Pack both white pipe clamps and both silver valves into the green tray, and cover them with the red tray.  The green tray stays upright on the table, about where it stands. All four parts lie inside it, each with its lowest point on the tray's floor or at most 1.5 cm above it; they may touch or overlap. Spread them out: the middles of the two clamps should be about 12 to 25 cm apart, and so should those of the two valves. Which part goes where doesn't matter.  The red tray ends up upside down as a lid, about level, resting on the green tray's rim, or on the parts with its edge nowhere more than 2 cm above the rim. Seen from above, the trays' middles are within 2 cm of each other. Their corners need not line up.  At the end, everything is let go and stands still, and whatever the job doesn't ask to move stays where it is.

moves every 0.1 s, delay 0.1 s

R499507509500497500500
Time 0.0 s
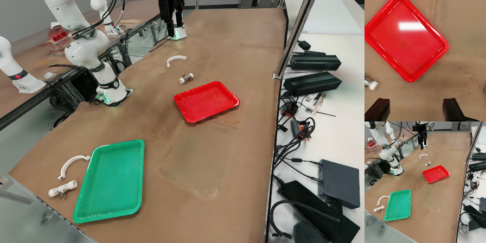C549 R483553411499600502464502407064e374492455

R498513518500495500500
R496525533500491499500
R495530541499489499500
R494537547499487499500
R495539548499486499500
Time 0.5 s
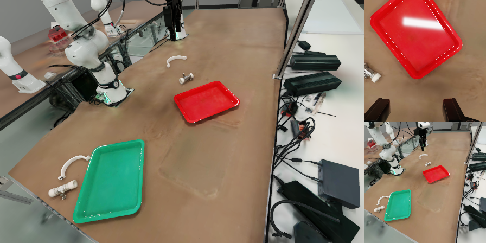C549 R482563425498600502478501403064e369491458

R494541546500486499500
R494542545500487499500
R494543545500486499500
R495544544500486499500
R495545543500486499500
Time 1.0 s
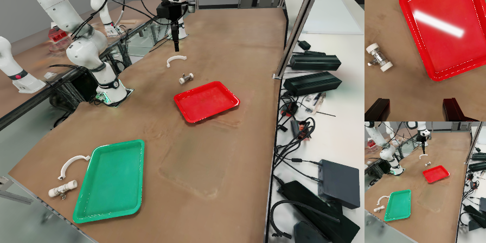C549 R479585449498600501504501400064e364491462

R495545541500486499500
R496548539500487499500
R497550537500487499500
R498553533500486499500
R498554531500486499500
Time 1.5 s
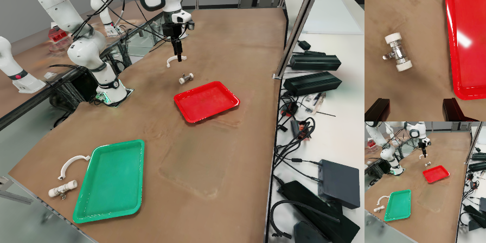C549 R477610470499600500529500404064e368491464

R499556525500486499500
R499557522500486499500
R500555516500487499500
R501551512500488499500
R501537506500491499500
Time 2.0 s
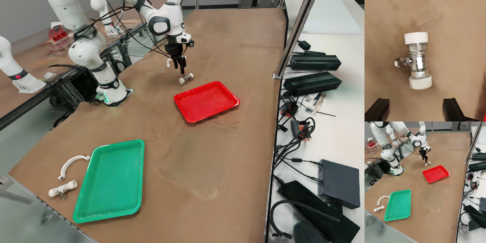C549 R475641483500600500554500416064e386495463

R501526503500494500500
R501509501
R501502500
R501499499
R500499499
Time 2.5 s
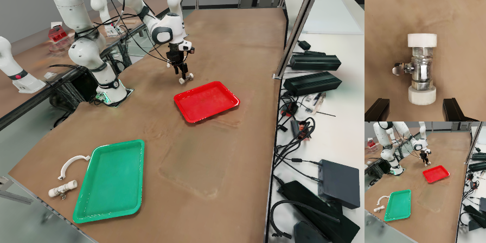C549 R476648484499600500559501419064e394498462

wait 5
R501505499
R502510499
R504518499
R505521499500501499500
R505520499
R503517500
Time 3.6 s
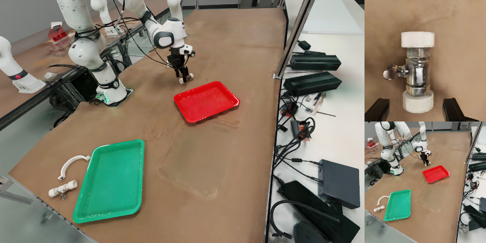C549 R476654483500600500558500419064e398500462

R502511501500500500460
R502507501500500500460
R502503500500501500460
R502502501500501499460
R501502501500500499460
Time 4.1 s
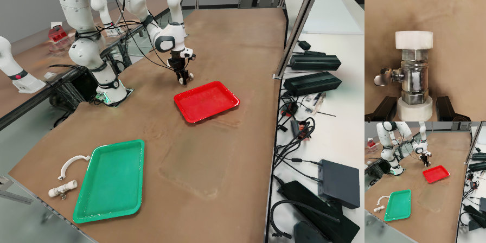C549 R477658482500600500558500419043e402502462

R501501501500500500460
R500501501500500500460
R500501501500500500460
R500501501
R500501501
R500489499
R500477498500501500490
R499458488500507500490
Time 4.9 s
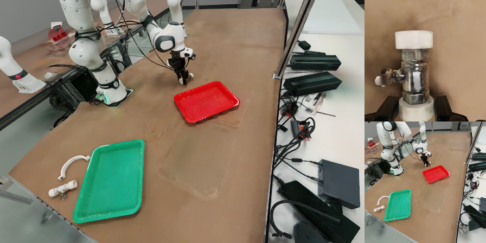C549 R477657482500600499558499418043e400501462

R498448479500511500490
R496456461501518500490
R495469450501524501490
R495484437500527501490
R496489435500527500490
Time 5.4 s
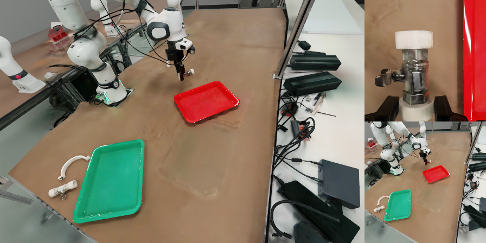C549 R476638461499600500524500403043e384494459

R495493436500528500490
R493496435500528500490
R492497435500528500490
R492497435500528500490
R491498435500528500490
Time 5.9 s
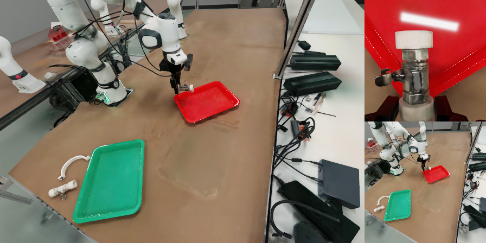C549 R472636426500600500471500404043e382494453

R489498436500528500490
R486498436501528500490
R484497437501528500490
R483497437500528500490
R481497439500528500490
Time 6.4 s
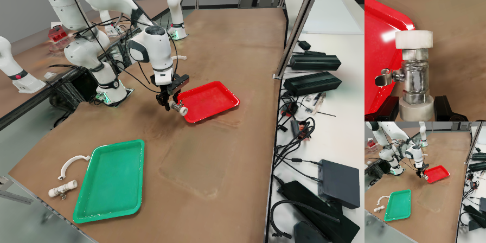C549 R464636395500600500429500429043e384496446

R477498440500528500490
R474497440501528500490
R472497442501528500490
R471497444501528500490
R467498444500528500490
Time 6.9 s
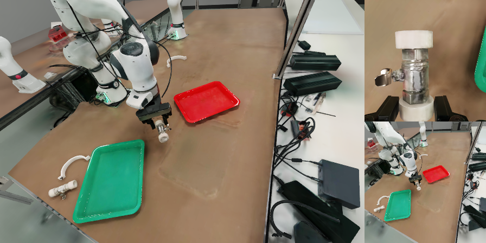C549 R448637360499600500402499481043e386499436

R465498445500528500490
R462497447500528499490
R462497449501528499490
R460497451501528499490
R459498451501528500490
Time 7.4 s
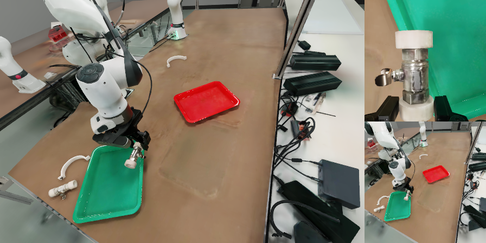C549 R429637335500600500404500529043e387503427

R458500452500528500490
R457501453501528500490
R460507457501527499490
R464511461501525499490
R477513474500518499490
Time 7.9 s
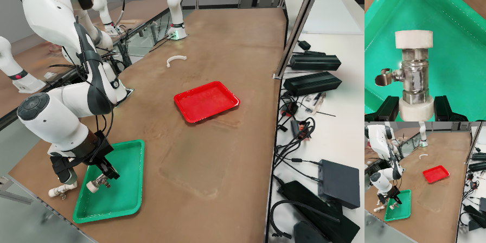C549 R404640310499600500435499576043e389512415

R488511484500512499490
R499503494500505499490
R500498497
R501496500
R501496501
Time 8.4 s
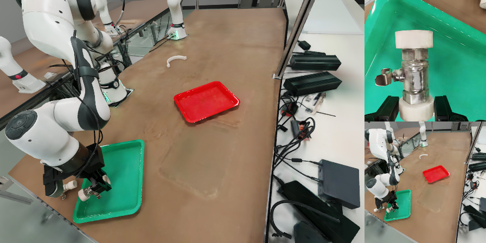C549 R401644305499600500443500582043e390516410

R500496501
R500497500
hold
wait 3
R501507501
R502515502
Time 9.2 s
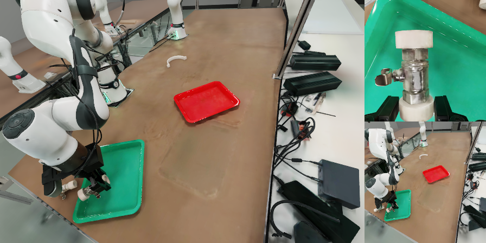C549 R401644306500600501443499582043e390517409

R502526501
R501532499
R500527499
R500520498
R501510498500501499514
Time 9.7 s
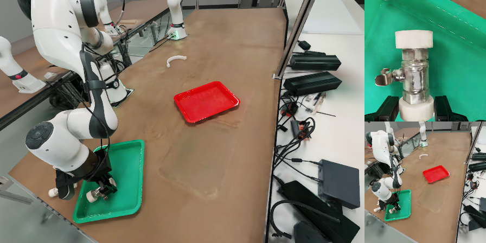C549 R401657307500600501443499582043e392521406

R501507498500501500512
R500505499500500500512
R500504500500500500507
hold
hold
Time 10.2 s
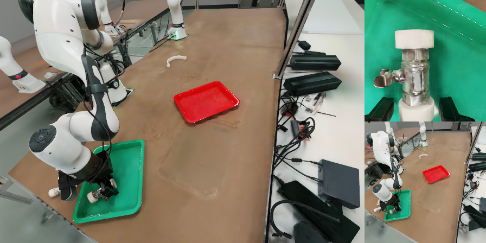C549 R401658306500600501444499583055e392522405

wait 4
R499490500
R499479500
R491463501500501501500
R483456503500502501500
R467462503500504501505
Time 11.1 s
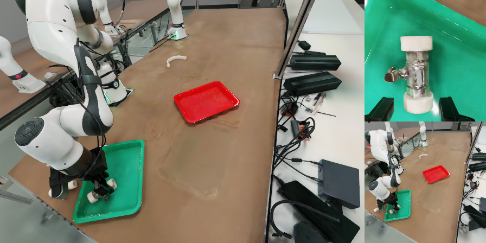C549 R399646306501600500445501583055e389517408

R456471503501506501505
R443486502501507501508
R442493502500506501500
R441503503500506500500
R443509502500507500500
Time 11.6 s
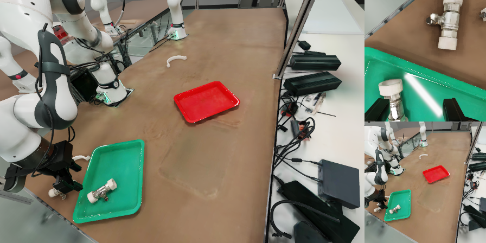C549 R374637307500600500454500589064e381511411

R452518501500506500500
R459524499500506501500
R477524499500504501500
R487519498500502500500
R498508498
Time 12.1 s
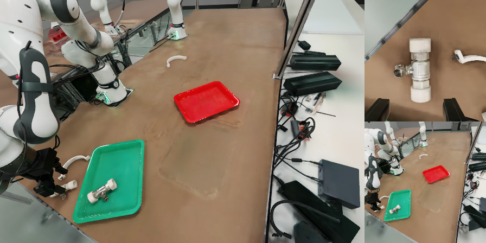C549 R353647308500600501463499593064e377514406

R499502499
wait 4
R501502501
R502505503
R503513504
R503520503499499501500
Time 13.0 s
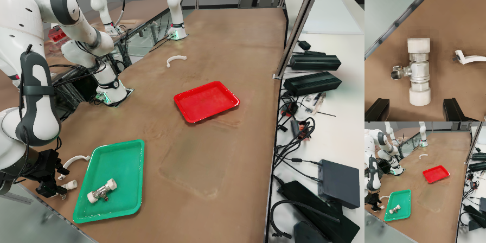C549 R354650309500600501464499593064e378516405

R502522501
R501520500
R499512499500500499460
R499508498500500499460
R499503498500500500460
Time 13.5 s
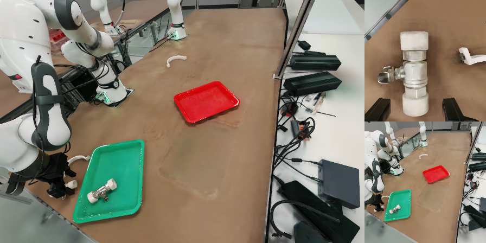C549 R354658309500600500463500593055e379518402

R501502499500500500460
R500501500500500500460
R499501500500500500460
R499501500500500500466
R500501500500500500468
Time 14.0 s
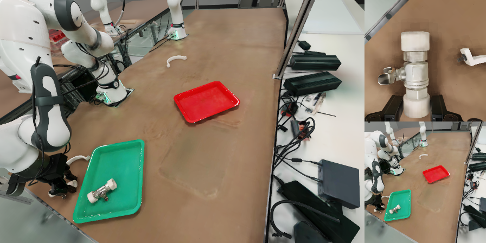C549 R354659309500600500463500593033e378518403

R500501500500500500468
R500489500500500500468
R501477500
R509459504500502500490
R517449509501503500490
R533457517501505501490
R543468521500507501490
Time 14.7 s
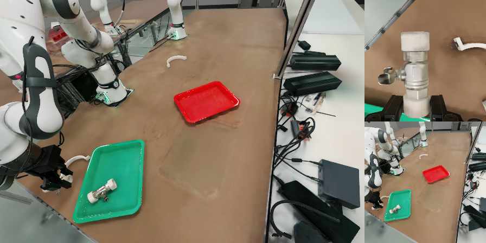C549 R361641311501600500467500594033e379510412

R553483526500508501490
R556489527500508501490
R556495527500508501490
R557497526500509501490
R557501526500509501490
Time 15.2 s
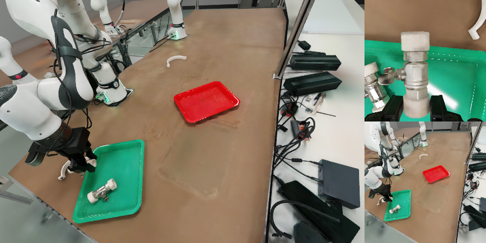C549 R392636325500600500481500598033e383503424

R556502525500508501490
R550509522499507501490
R545513520499507500490
R529515513499506500490
R519514508500504500490
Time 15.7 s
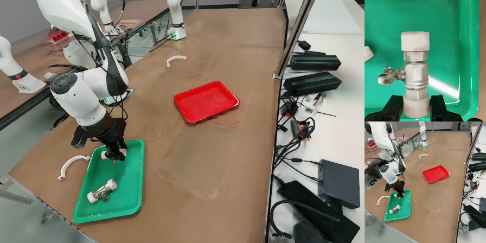C549 R417642336500600500494500600033e388503429

R506506502
R502500499
R501497499
R500498500
R500498501
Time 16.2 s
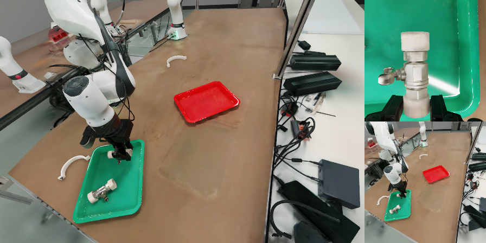C549 R418643336500600500496500600033e391504428

R501498501
R501498501
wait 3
R500507501
R501514501
R501524501
R502529500
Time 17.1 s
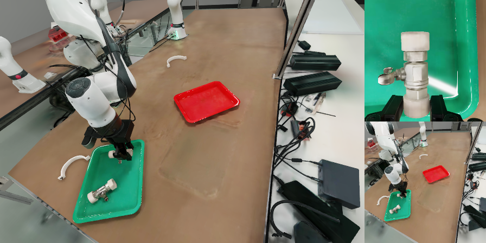C549 R418648337499600500496500600033e393505427

R501525499
R502519498
R502511498500500499514
R501507499500500499512
R500504499500500500512
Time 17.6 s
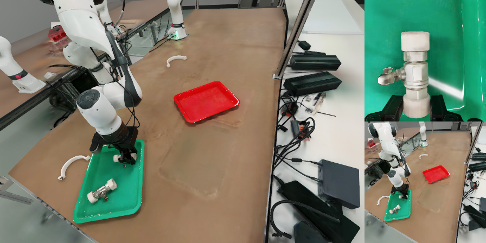C549 R419656337499600500496500600038e397509424

R501502499500500500507
R501502499
R501502500
R500503500
R500502500
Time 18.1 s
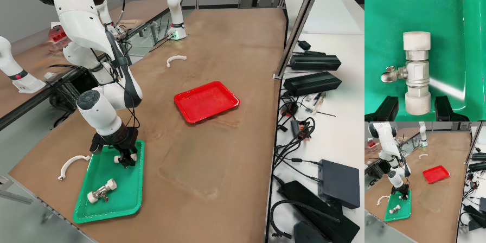C549 R419657337499600500496499600045e397510424

hold
hold
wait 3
R499489500
R498477500
R487461502500497500500
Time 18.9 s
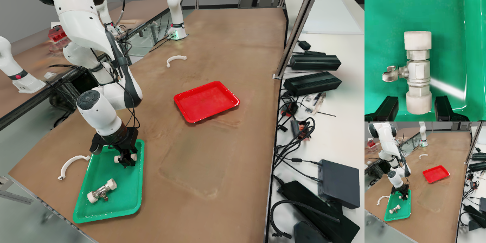C549 R419653336500600500496500600045e394508425

R477454504501494500500
R458463504500491500500
R447474504500488501500
R436489504500486501494
R436494503500485500494
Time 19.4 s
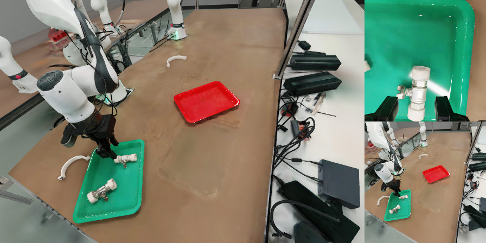C549 R398637337500600500478500597043e379499432

R434497503500485500494
R434499504500484500500
R435500504500484500500
R435501502500485500500
R436504502500485500500
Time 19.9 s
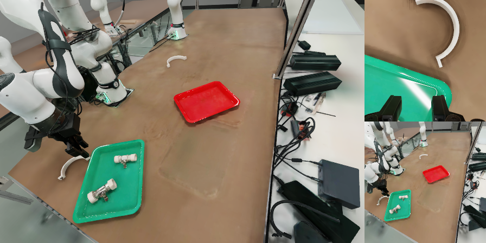C549 R363637338500600500451500587037e368496432

R438507503500485500500
R445517502500486500500
R453524501500487500500
R471524499500490500500
R483520498500493500500
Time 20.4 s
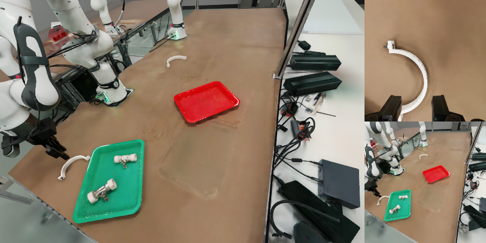C549 R336645340500600500431500573037e367499427

R496509499500497500500
R499503499
hold
hold
hold
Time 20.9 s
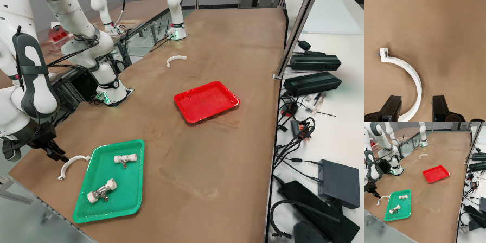C549 R335648339500600500429500571037e368501422

hold
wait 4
R500504502500499500500
R501509502
R501516502500498500500
R501521500
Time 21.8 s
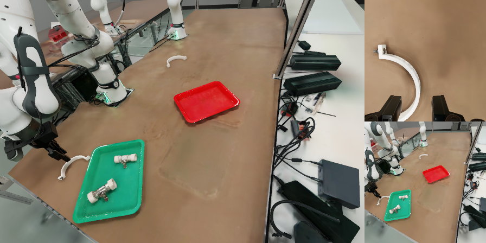C549 R335650341500600501428499570037e369502421

R500520499
R500517498
R500511498499499499464
R500508499499499499464
R500504498500500500466
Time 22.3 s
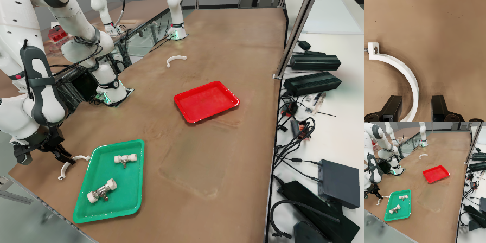C549 R336657341500600500428500569028e370505416

R500502499500500500473
R500502499500500500479
R499501500500500500486
R499501500500500500493
R500501500500500500495
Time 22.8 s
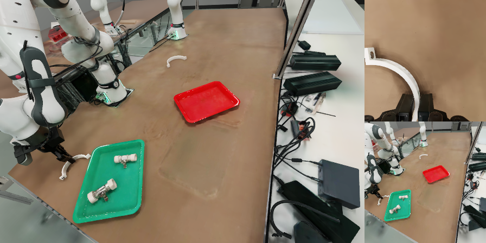C549 R336657341500600500428500569006e370505416

R500501500500500500495
R501489500500500500495
R502477500
R511459500500497500495
R519451502500495500495
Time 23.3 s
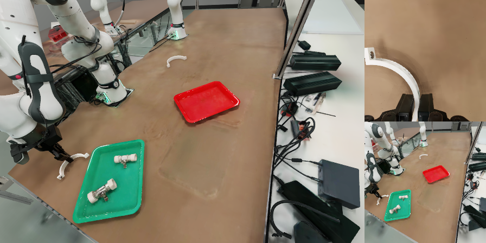C549 R336652340500600500427500568006e369503420

R537459502500493500495
R549470502500491500495
R559488501500489501495
R562496500500489501495
R558506500500490501495
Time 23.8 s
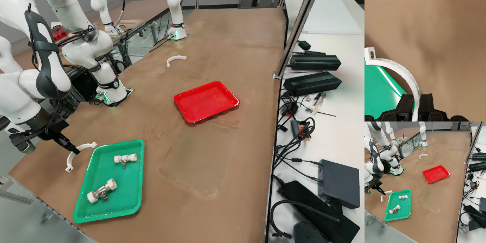C549 R363636340500600500415500553006e366496434

R553510498500490501495
R536514497500493500495
R524513498500496499495
R507506498
R502500499
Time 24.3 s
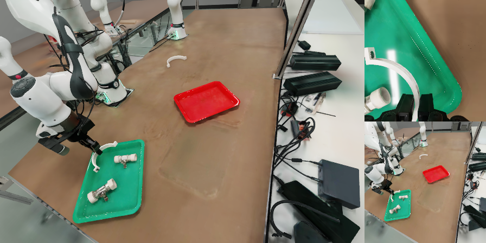C549 R380642340500600500410500543006e373497431

hold
hold
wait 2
R501507501
R501514502
R500526500
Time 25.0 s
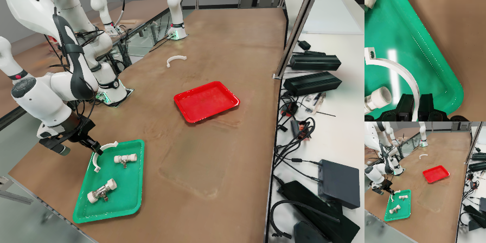C549 R380644340501600501410500543006e375499429

R500531499
R500527498
R500520497
R501510497500500500514
R500507499500500500514
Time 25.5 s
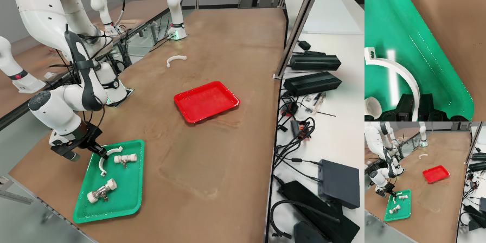C549 R380655340500600501410500543006e380503423

R500503499499500500513
R500501499499500500507
R499501499
hold
hold
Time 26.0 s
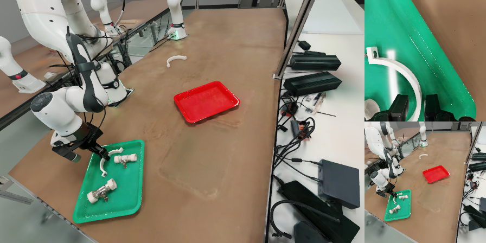C549 R380656340500600500410500543020e380502424

R501488500
R502476501
R510462510500496500500
R516457519501493501500
R531467531501489501500
R540477537500486501500
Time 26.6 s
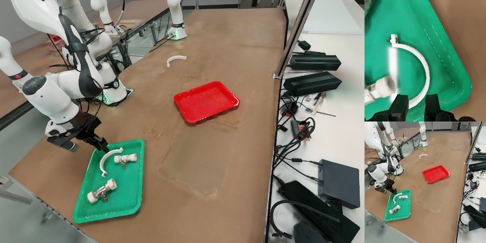C549 R388639346500600500406500533020e372496435

R547491543500484501500
R548495545499483501500
R548498545500483500506
R548499545500483500506
R547500546500483500506
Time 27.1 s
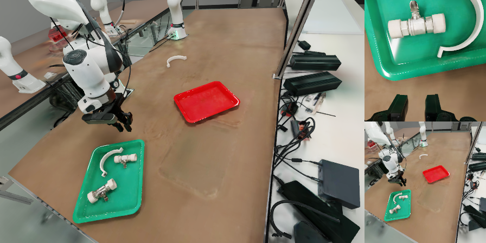C549 R412636366500600500400500504024e365492445

R547500547499483500500
R545500549499483500500
R544501549500483500500
R543500550500483500500
R542500551500483500500
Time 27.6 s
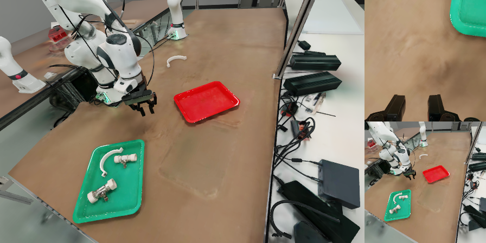C549 R439636394500600500405500468028e367492450

R539501553500482500505
R538501555501483500505
R535501556501483500505
R534501557500482500500
R529501559500483500500
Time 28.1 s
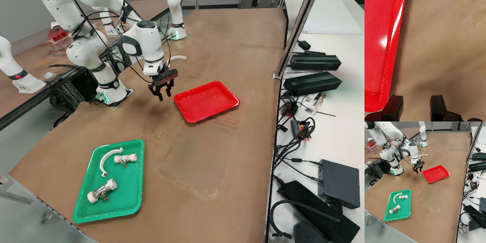C549 R458636423500600500421500438034e372492454

R527501560500483500500
R523501562500483500500
R520501564500483501500
R515501565501483501500
R513501564501483501500
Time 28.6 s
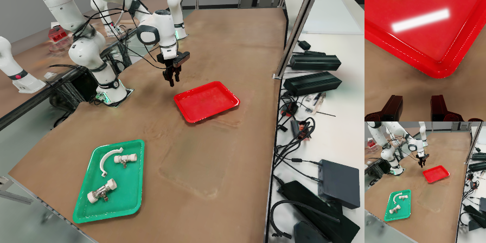C549 R469636453500600500443500418034e377493459

R508501565500483500500
R505501566500482500500
R500500566500482500500
R499500564500483500500
R495501565500483501500
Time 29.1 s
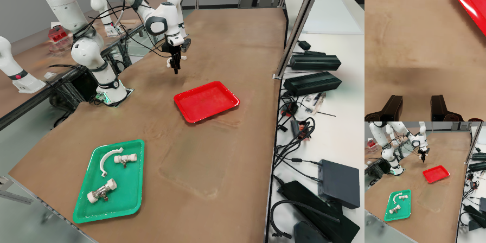C549 R471636491500600500476500403034e382494466

R494501566500483501500
R491501565499482500500
R490500564499482500500
R486501564499483500500
R487501563500483500500
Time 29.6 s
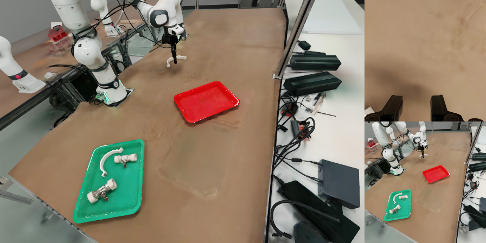C549 R466636527500600500510500400034e387497473

R486502563500483500500
R484502564500483501500
R484505563499482501500
R484509562499482500500
R486518554499484500500
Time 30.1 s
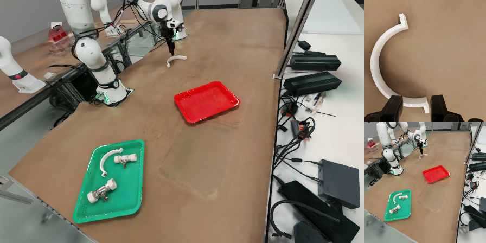C549 R457638560499600500543500409034e395502482

R488523547500485500500
R494523530500489500500
R497519519500493499500
R500509506499497499500
R501503502
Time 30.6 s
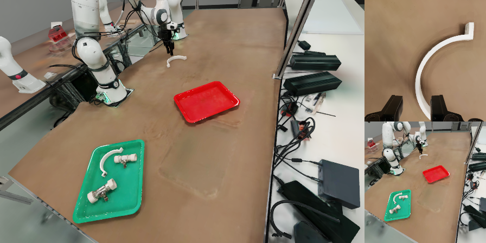C549 R453648575499600500558500418034e403510491

R502500499
R501501498
hold
hold
hold
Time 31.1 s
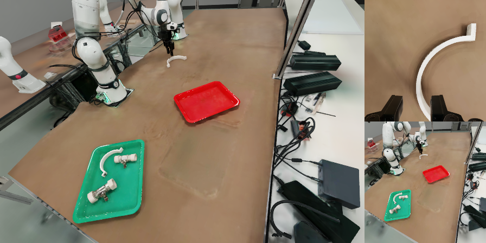C549 R453648575500600500558500418034e404510491

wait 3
R502503502
R503506503
R504514504
R504520503500501500500
R503521502
R502519502
R501512502500500500467
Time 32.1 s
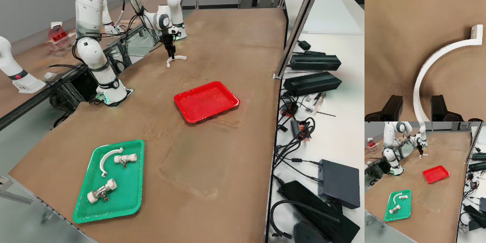C549 R454656576500600499557500418034e407514494

R500508501500500500467
R500503501501500500469
R500501500501500500476
R500500500500500500483
R500500500500500500489
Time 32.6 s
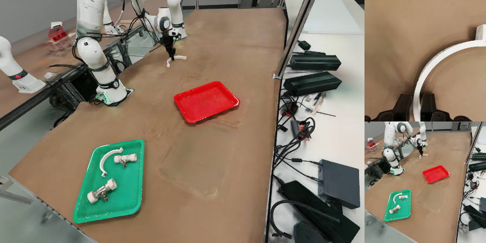C549 R455659576500600500557500418007e408516495

R500499500500500500494
R500500500500500500494
R500500500500500500494
R500488499
R500476498500501500494
R500460489500504500494
R500454481500506501494
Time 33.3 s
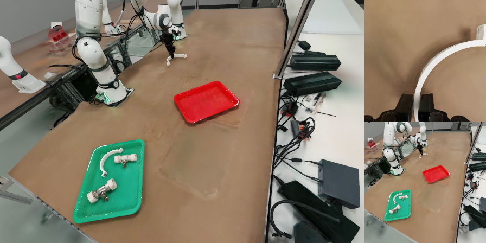C549 R455650575501600500555499416007e404511491

R502460463500510501494
R503469452500514501494
R504484441500516500494
R505491439501517500494
R506497437501517500494
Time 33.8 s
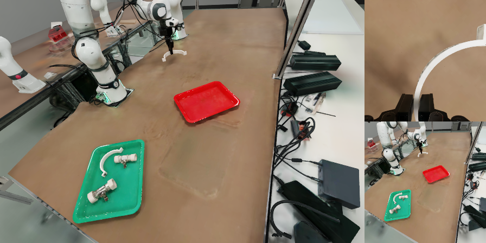C549 R458636553500600499534499406007e392500480

R506498436501517500494
R505499437501516500494
R504500437501516500494
R505500436501517500494
R504500436500517500494
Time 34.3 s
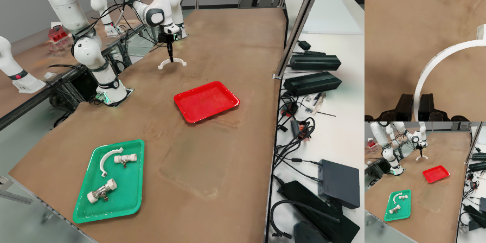C549 R461635515499600500499500400007e380494470

R504499437500516499494
R503500438500516499494
R502500437501517500494
R501500436501517500494
R501499436501517500494
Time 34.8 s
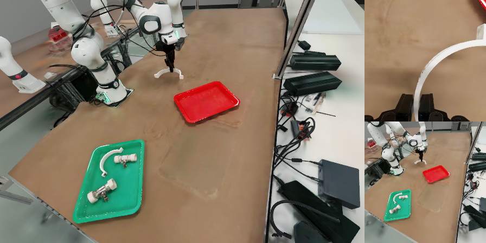C549 R463635485500600500471499404007e373492464

R499500436500516500494
R499500436500516500494
R498500436500516500494
R497499436500517499494
R495500436499517500494
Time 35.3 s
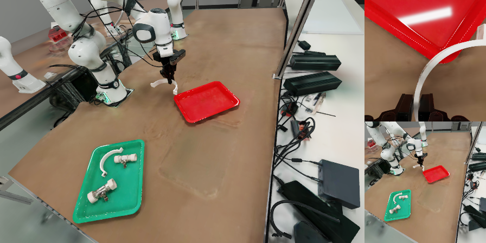C549 R462635448500600500439500420007e371492459

R494500436499517500494
R494500436500516500494
R494500436500516500494
R492500436500516500494
R491501437500517501494
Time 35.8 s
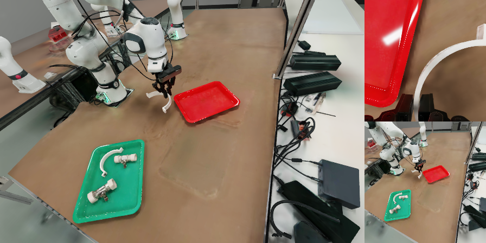C549 R457635414500600500417500443007e373492453

R490501437500517501494
R489501437500516500494
R488500437501517500494
R486500437501517500494
R487500437501516500494
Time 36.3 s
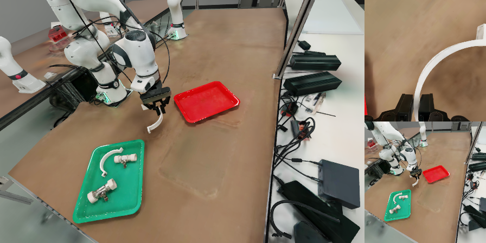C549 R450635380500600500404500473007e379495444

R487501439500516500494
R484501439500517500494
R484501438500517500494
R484500439501517500494
R483500439501517500494
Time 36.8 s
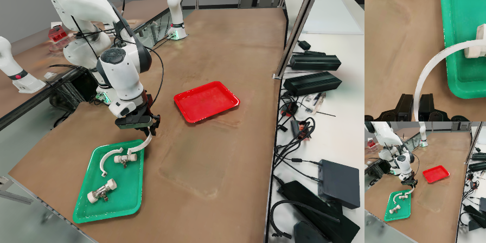C549 R442635351500600499400500502007e386500434

R482500438501517500494
R481501439501516500494
R482501438501516500494
R482503439501517500494
R482504439500517500494
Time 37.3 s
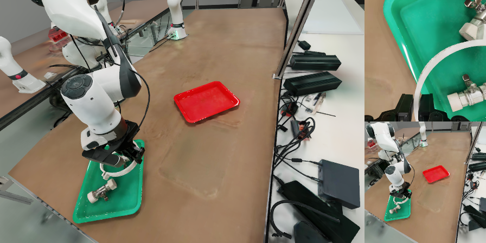C549 R429635316500600500407500536007e394512418

R483508444500515500494
R485511449501514500494
R490512465501511500494
R494511476500507500494
R500505492500503499494
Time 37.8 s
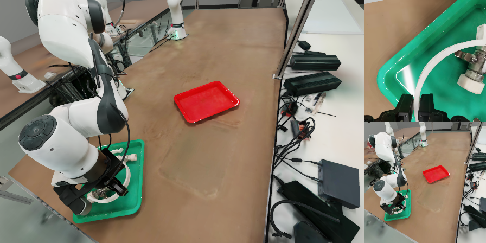C549 R421640295499600500417499555007e396526404

R502501498
hold
hold
hold
R501508500
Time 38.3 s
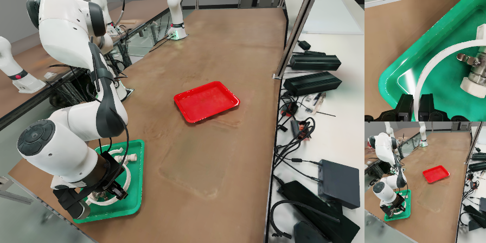C549 R422641293500600500418500557007e397528402

R501516500
R501527500
R501532499
R501528499
R500522498
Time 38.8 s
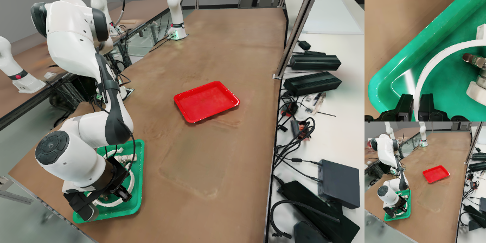C549 R422653294500600500418499557007e398532401

R501512498500500500514
R501507499500500500514
R501502499500500500513
R500501499500500500507
hold
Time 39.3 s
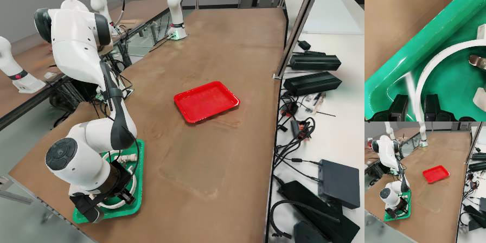C549 R422656293500600500418499557021e398534400

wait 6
R500489501
R501477502
R502459509499496501500
R504451517498493503500
R511458534496487506500
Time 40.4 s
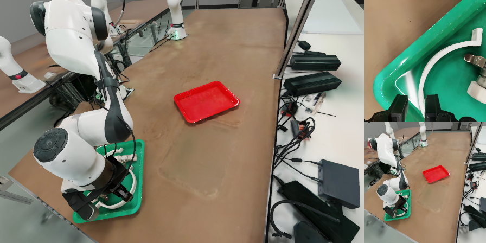C549 R423642295499600499415500552021e398527405

R515467545495481508500
R519483555494478508500
R519489558493477508500
R518496560493477509500
R520498561493477510500
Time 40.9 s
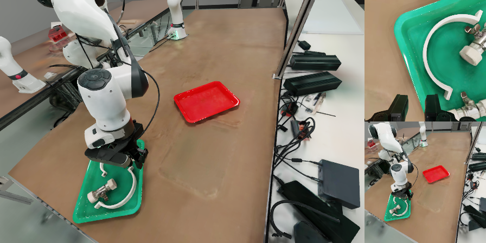C549 R435632322487598486402489514021e396509425

R521499560493477510500
R520499558493477509500
R520499560493477509506
R520499560493477509506
R522499559492477509505
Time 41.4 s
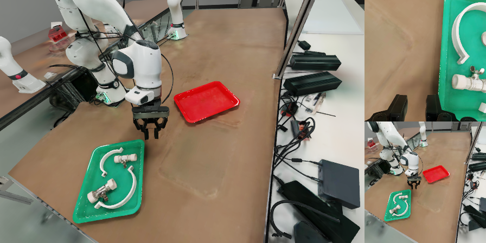C549 R447632353480593468408471473027e391499441

R522499559492478509500
R521499559492478509500
R522499560492478508500
R522499559492478508500
R522499559491478508500
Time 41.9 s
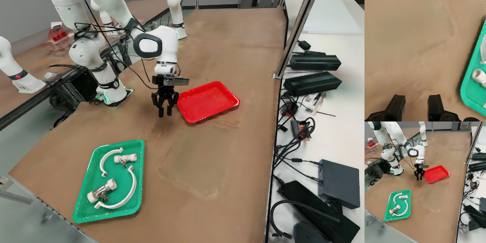C549 R461632384484584447433452444027e388496451

R523499559490479508500
R522499559490479507500
R522499558490479507500
R523500558490479507500
R524500558489479507500
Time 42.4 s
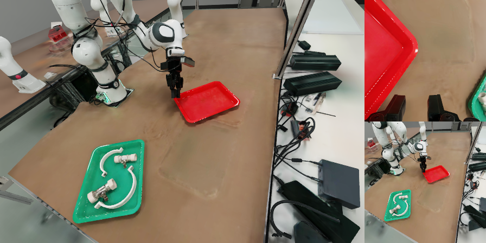C549 R472631412496573431463435434027e390496460

R525500558489479506500
R525501557488480506500
R524501557488480506500
R525505557488481506500
R524508556488481506500
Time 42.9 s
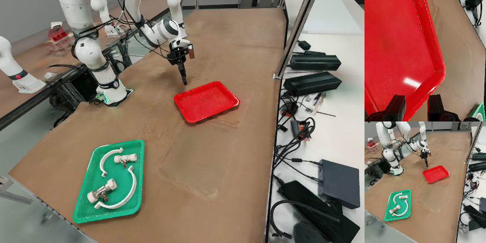C549 R487631446520556420500418442027e400503473

R521517547488484505500
R519524541489486505500
R512524525493491503500
R508518515496495502500
R503507503
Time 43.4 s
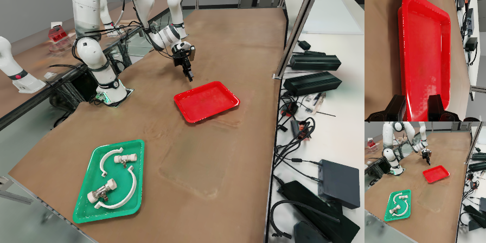C549 R495641464533546418516411457027e410512485

R501501501
hold
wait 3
R501505497
R503510493
R506518487
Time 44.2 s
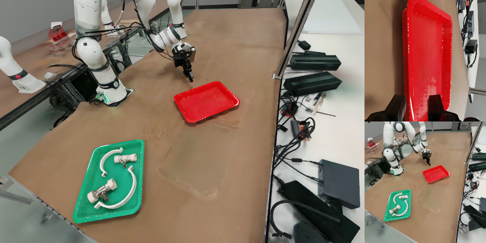C549 R495643464534545417518411458027e412514485

R509523483
R510520482
R509516483
R508509486
R507506487
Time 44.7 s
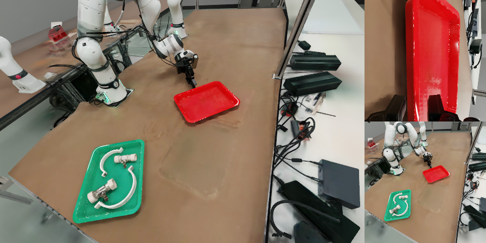C549 R499651455534545417518411458027e417518484

R505504491501500499473
R504503494501500499473
R502502498500500500475
R501501499500500500482
R501501499500500500489
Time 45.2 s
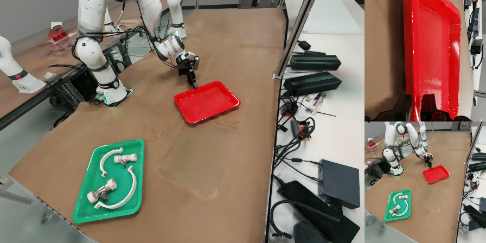C549 R500652452534546418517411458009e418519483

R501501499500500500494
R501501499500500500494
R501494498500500500494
R502487497
R503471492
R503461488
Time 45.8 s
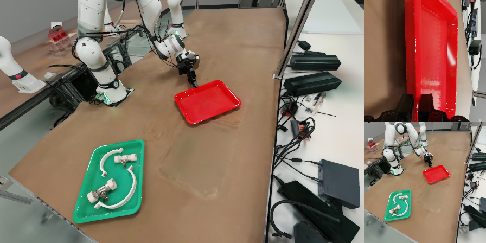C549 R502647451534545418517411458006e415515481

R504453483
R505452480
R501451478504503501500
R497450477507505502500
R489446478511507502498
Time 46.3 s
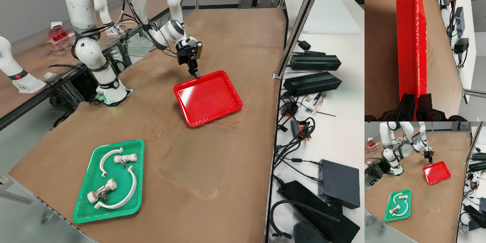C549 R504622440531549419516413453003e400503472

R482445479514509502498
R474447478517510502498
R472449476518511502498
R467456472520512501498
R463461470521512500498
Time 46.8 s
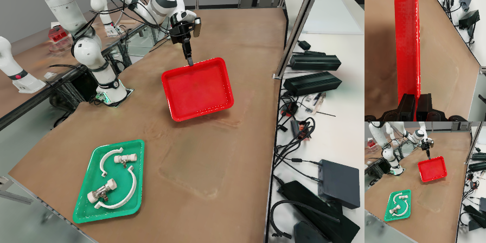C549 R492594427515572433505431427003e374493460

R459468465521512499498
R457472464522513498498
R456478462522513497498
R456480462521512496498
R454485461520512495498
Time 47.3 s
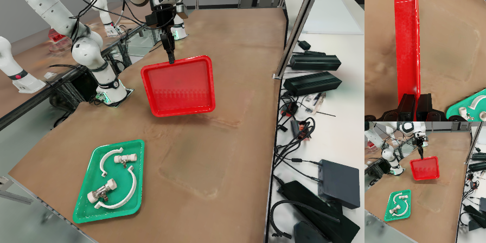C549 R470580407507592462481464409003e349492453

R455488460520512494498
R456492459519511493498
R455495459519511493498
R455497460518511492498
R456498459518511491498
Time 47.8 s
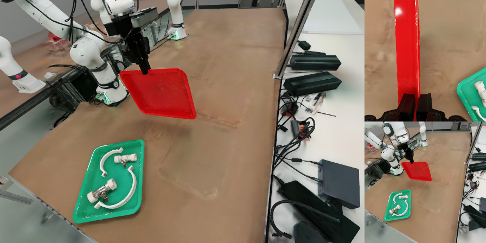C549 R448576387513599490460496409003e333497449

R456499458517511490498
R456500459518511490498
R457500458517511489498
R458500458516511488498
R458502457516512487498
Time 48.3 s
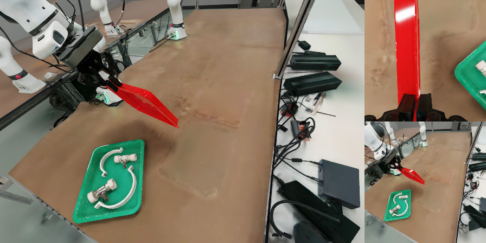C549 R423577365532593515443532424003e324501446

R459503457516512487498
R459505456516512486498
R459506456515512485498
R459510456515512483498
R460513457514513482498
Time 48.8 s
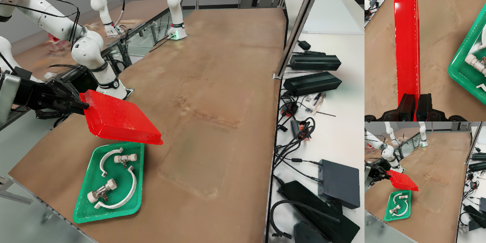C549 R397581340562573528441567455003e318510433

R462521459514513480498
R463525461513513481498
R467532464512513481498
R471537466510512481498
R476541473509512482498
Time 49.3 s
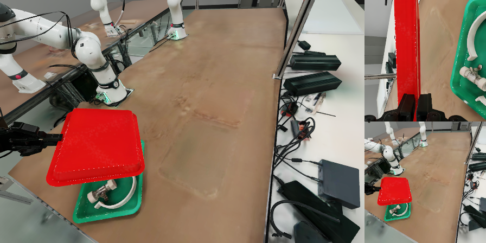C549 R378597321589541522461591485003e302534420

R479542475508511483498
R486529483505508487498
R492518488503505491498
R498504495501502496498
R500498498
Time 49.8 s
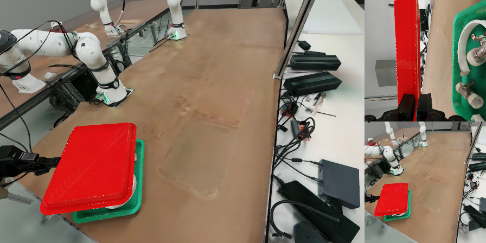C549 R371612313597521513479598497003e295553416

R502496499
R501497500
R501497500
R500498500
hold
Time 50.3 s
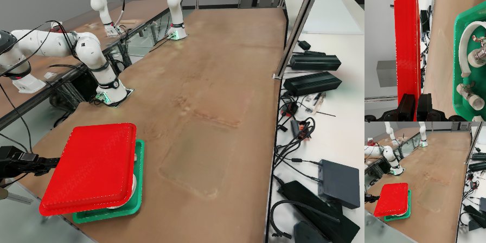C549 R371612313597521512480598497003e295554415

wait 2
R500509500
R499518500500500501498
R498534499
R498542498500501502498
R498546498
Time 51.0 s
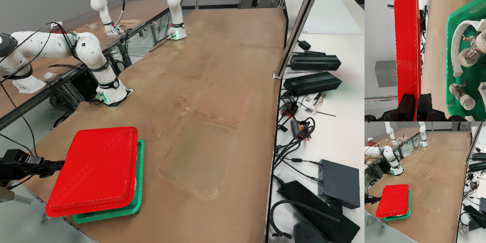C549 R371620313597521512479598498003e295557414

R498544499499501503498
R498538499499500504498
R498533499499500505498
R499524499499500506498
R499520499499500506498
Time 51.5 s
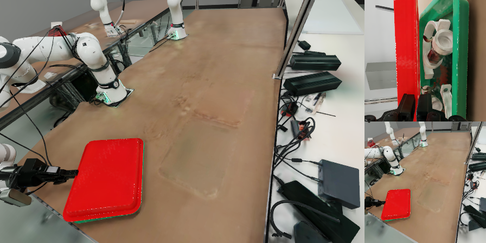C549 R370641313596528511473596497003e296564411

R500514500500500505514
R501511500500500504508
R500507500500500503507
R499503501
R499502501
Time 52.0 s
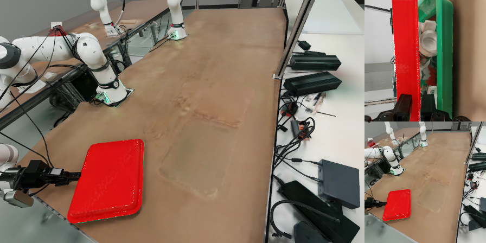C549 R370644312594532511468595497011e297564410

R500502501
R500502501
hold
hold
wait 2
R498502500499500505500
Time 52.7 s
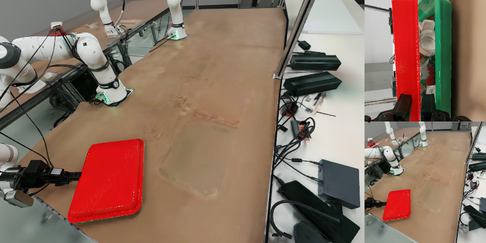C549 R370645313594533511467594497011e297562411

R496503500499500510500
R494502500498500516506
R493501500498500518506
R490496500498500514515
R488490500499500509510
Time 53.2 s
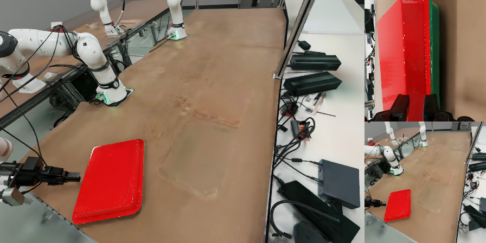C549 R366645312583555510445583494019e299551412

R481479498500501504524
R478471498500500502517
R479461498500499500531
R482458498500500500526
R490465498500500500526
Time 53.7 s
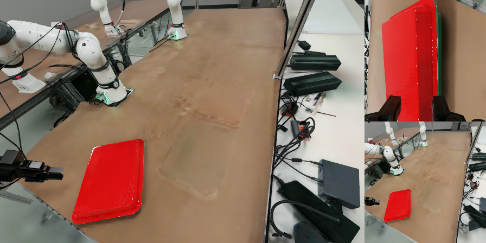C549 R357632311580559509441581494042e299543415

R493474500500500500519
R498489499501500499513
R499498499500500499506
hold
hold
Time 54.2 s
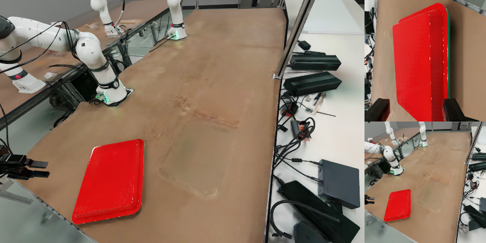C549 R354623311580559509441581494064e300539417

hold
hold
hold
hold
hold
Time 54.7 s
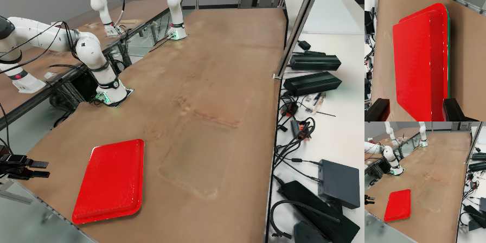C549 R354623311580559509441581494064e300540417

hold
hold
hold
hold
hold
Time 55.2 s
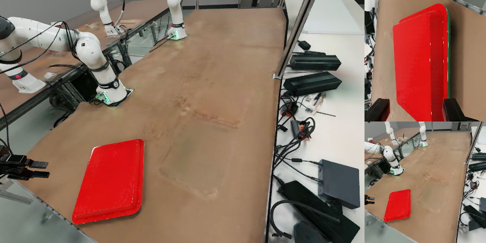C549 R354623311580559509441581494064e300540417

hold
hold
hold
hold
hold
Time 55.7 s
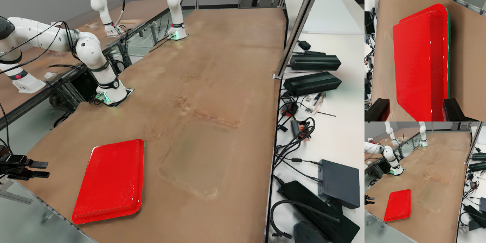C549 R354623311580559509441581494064e300540417

done
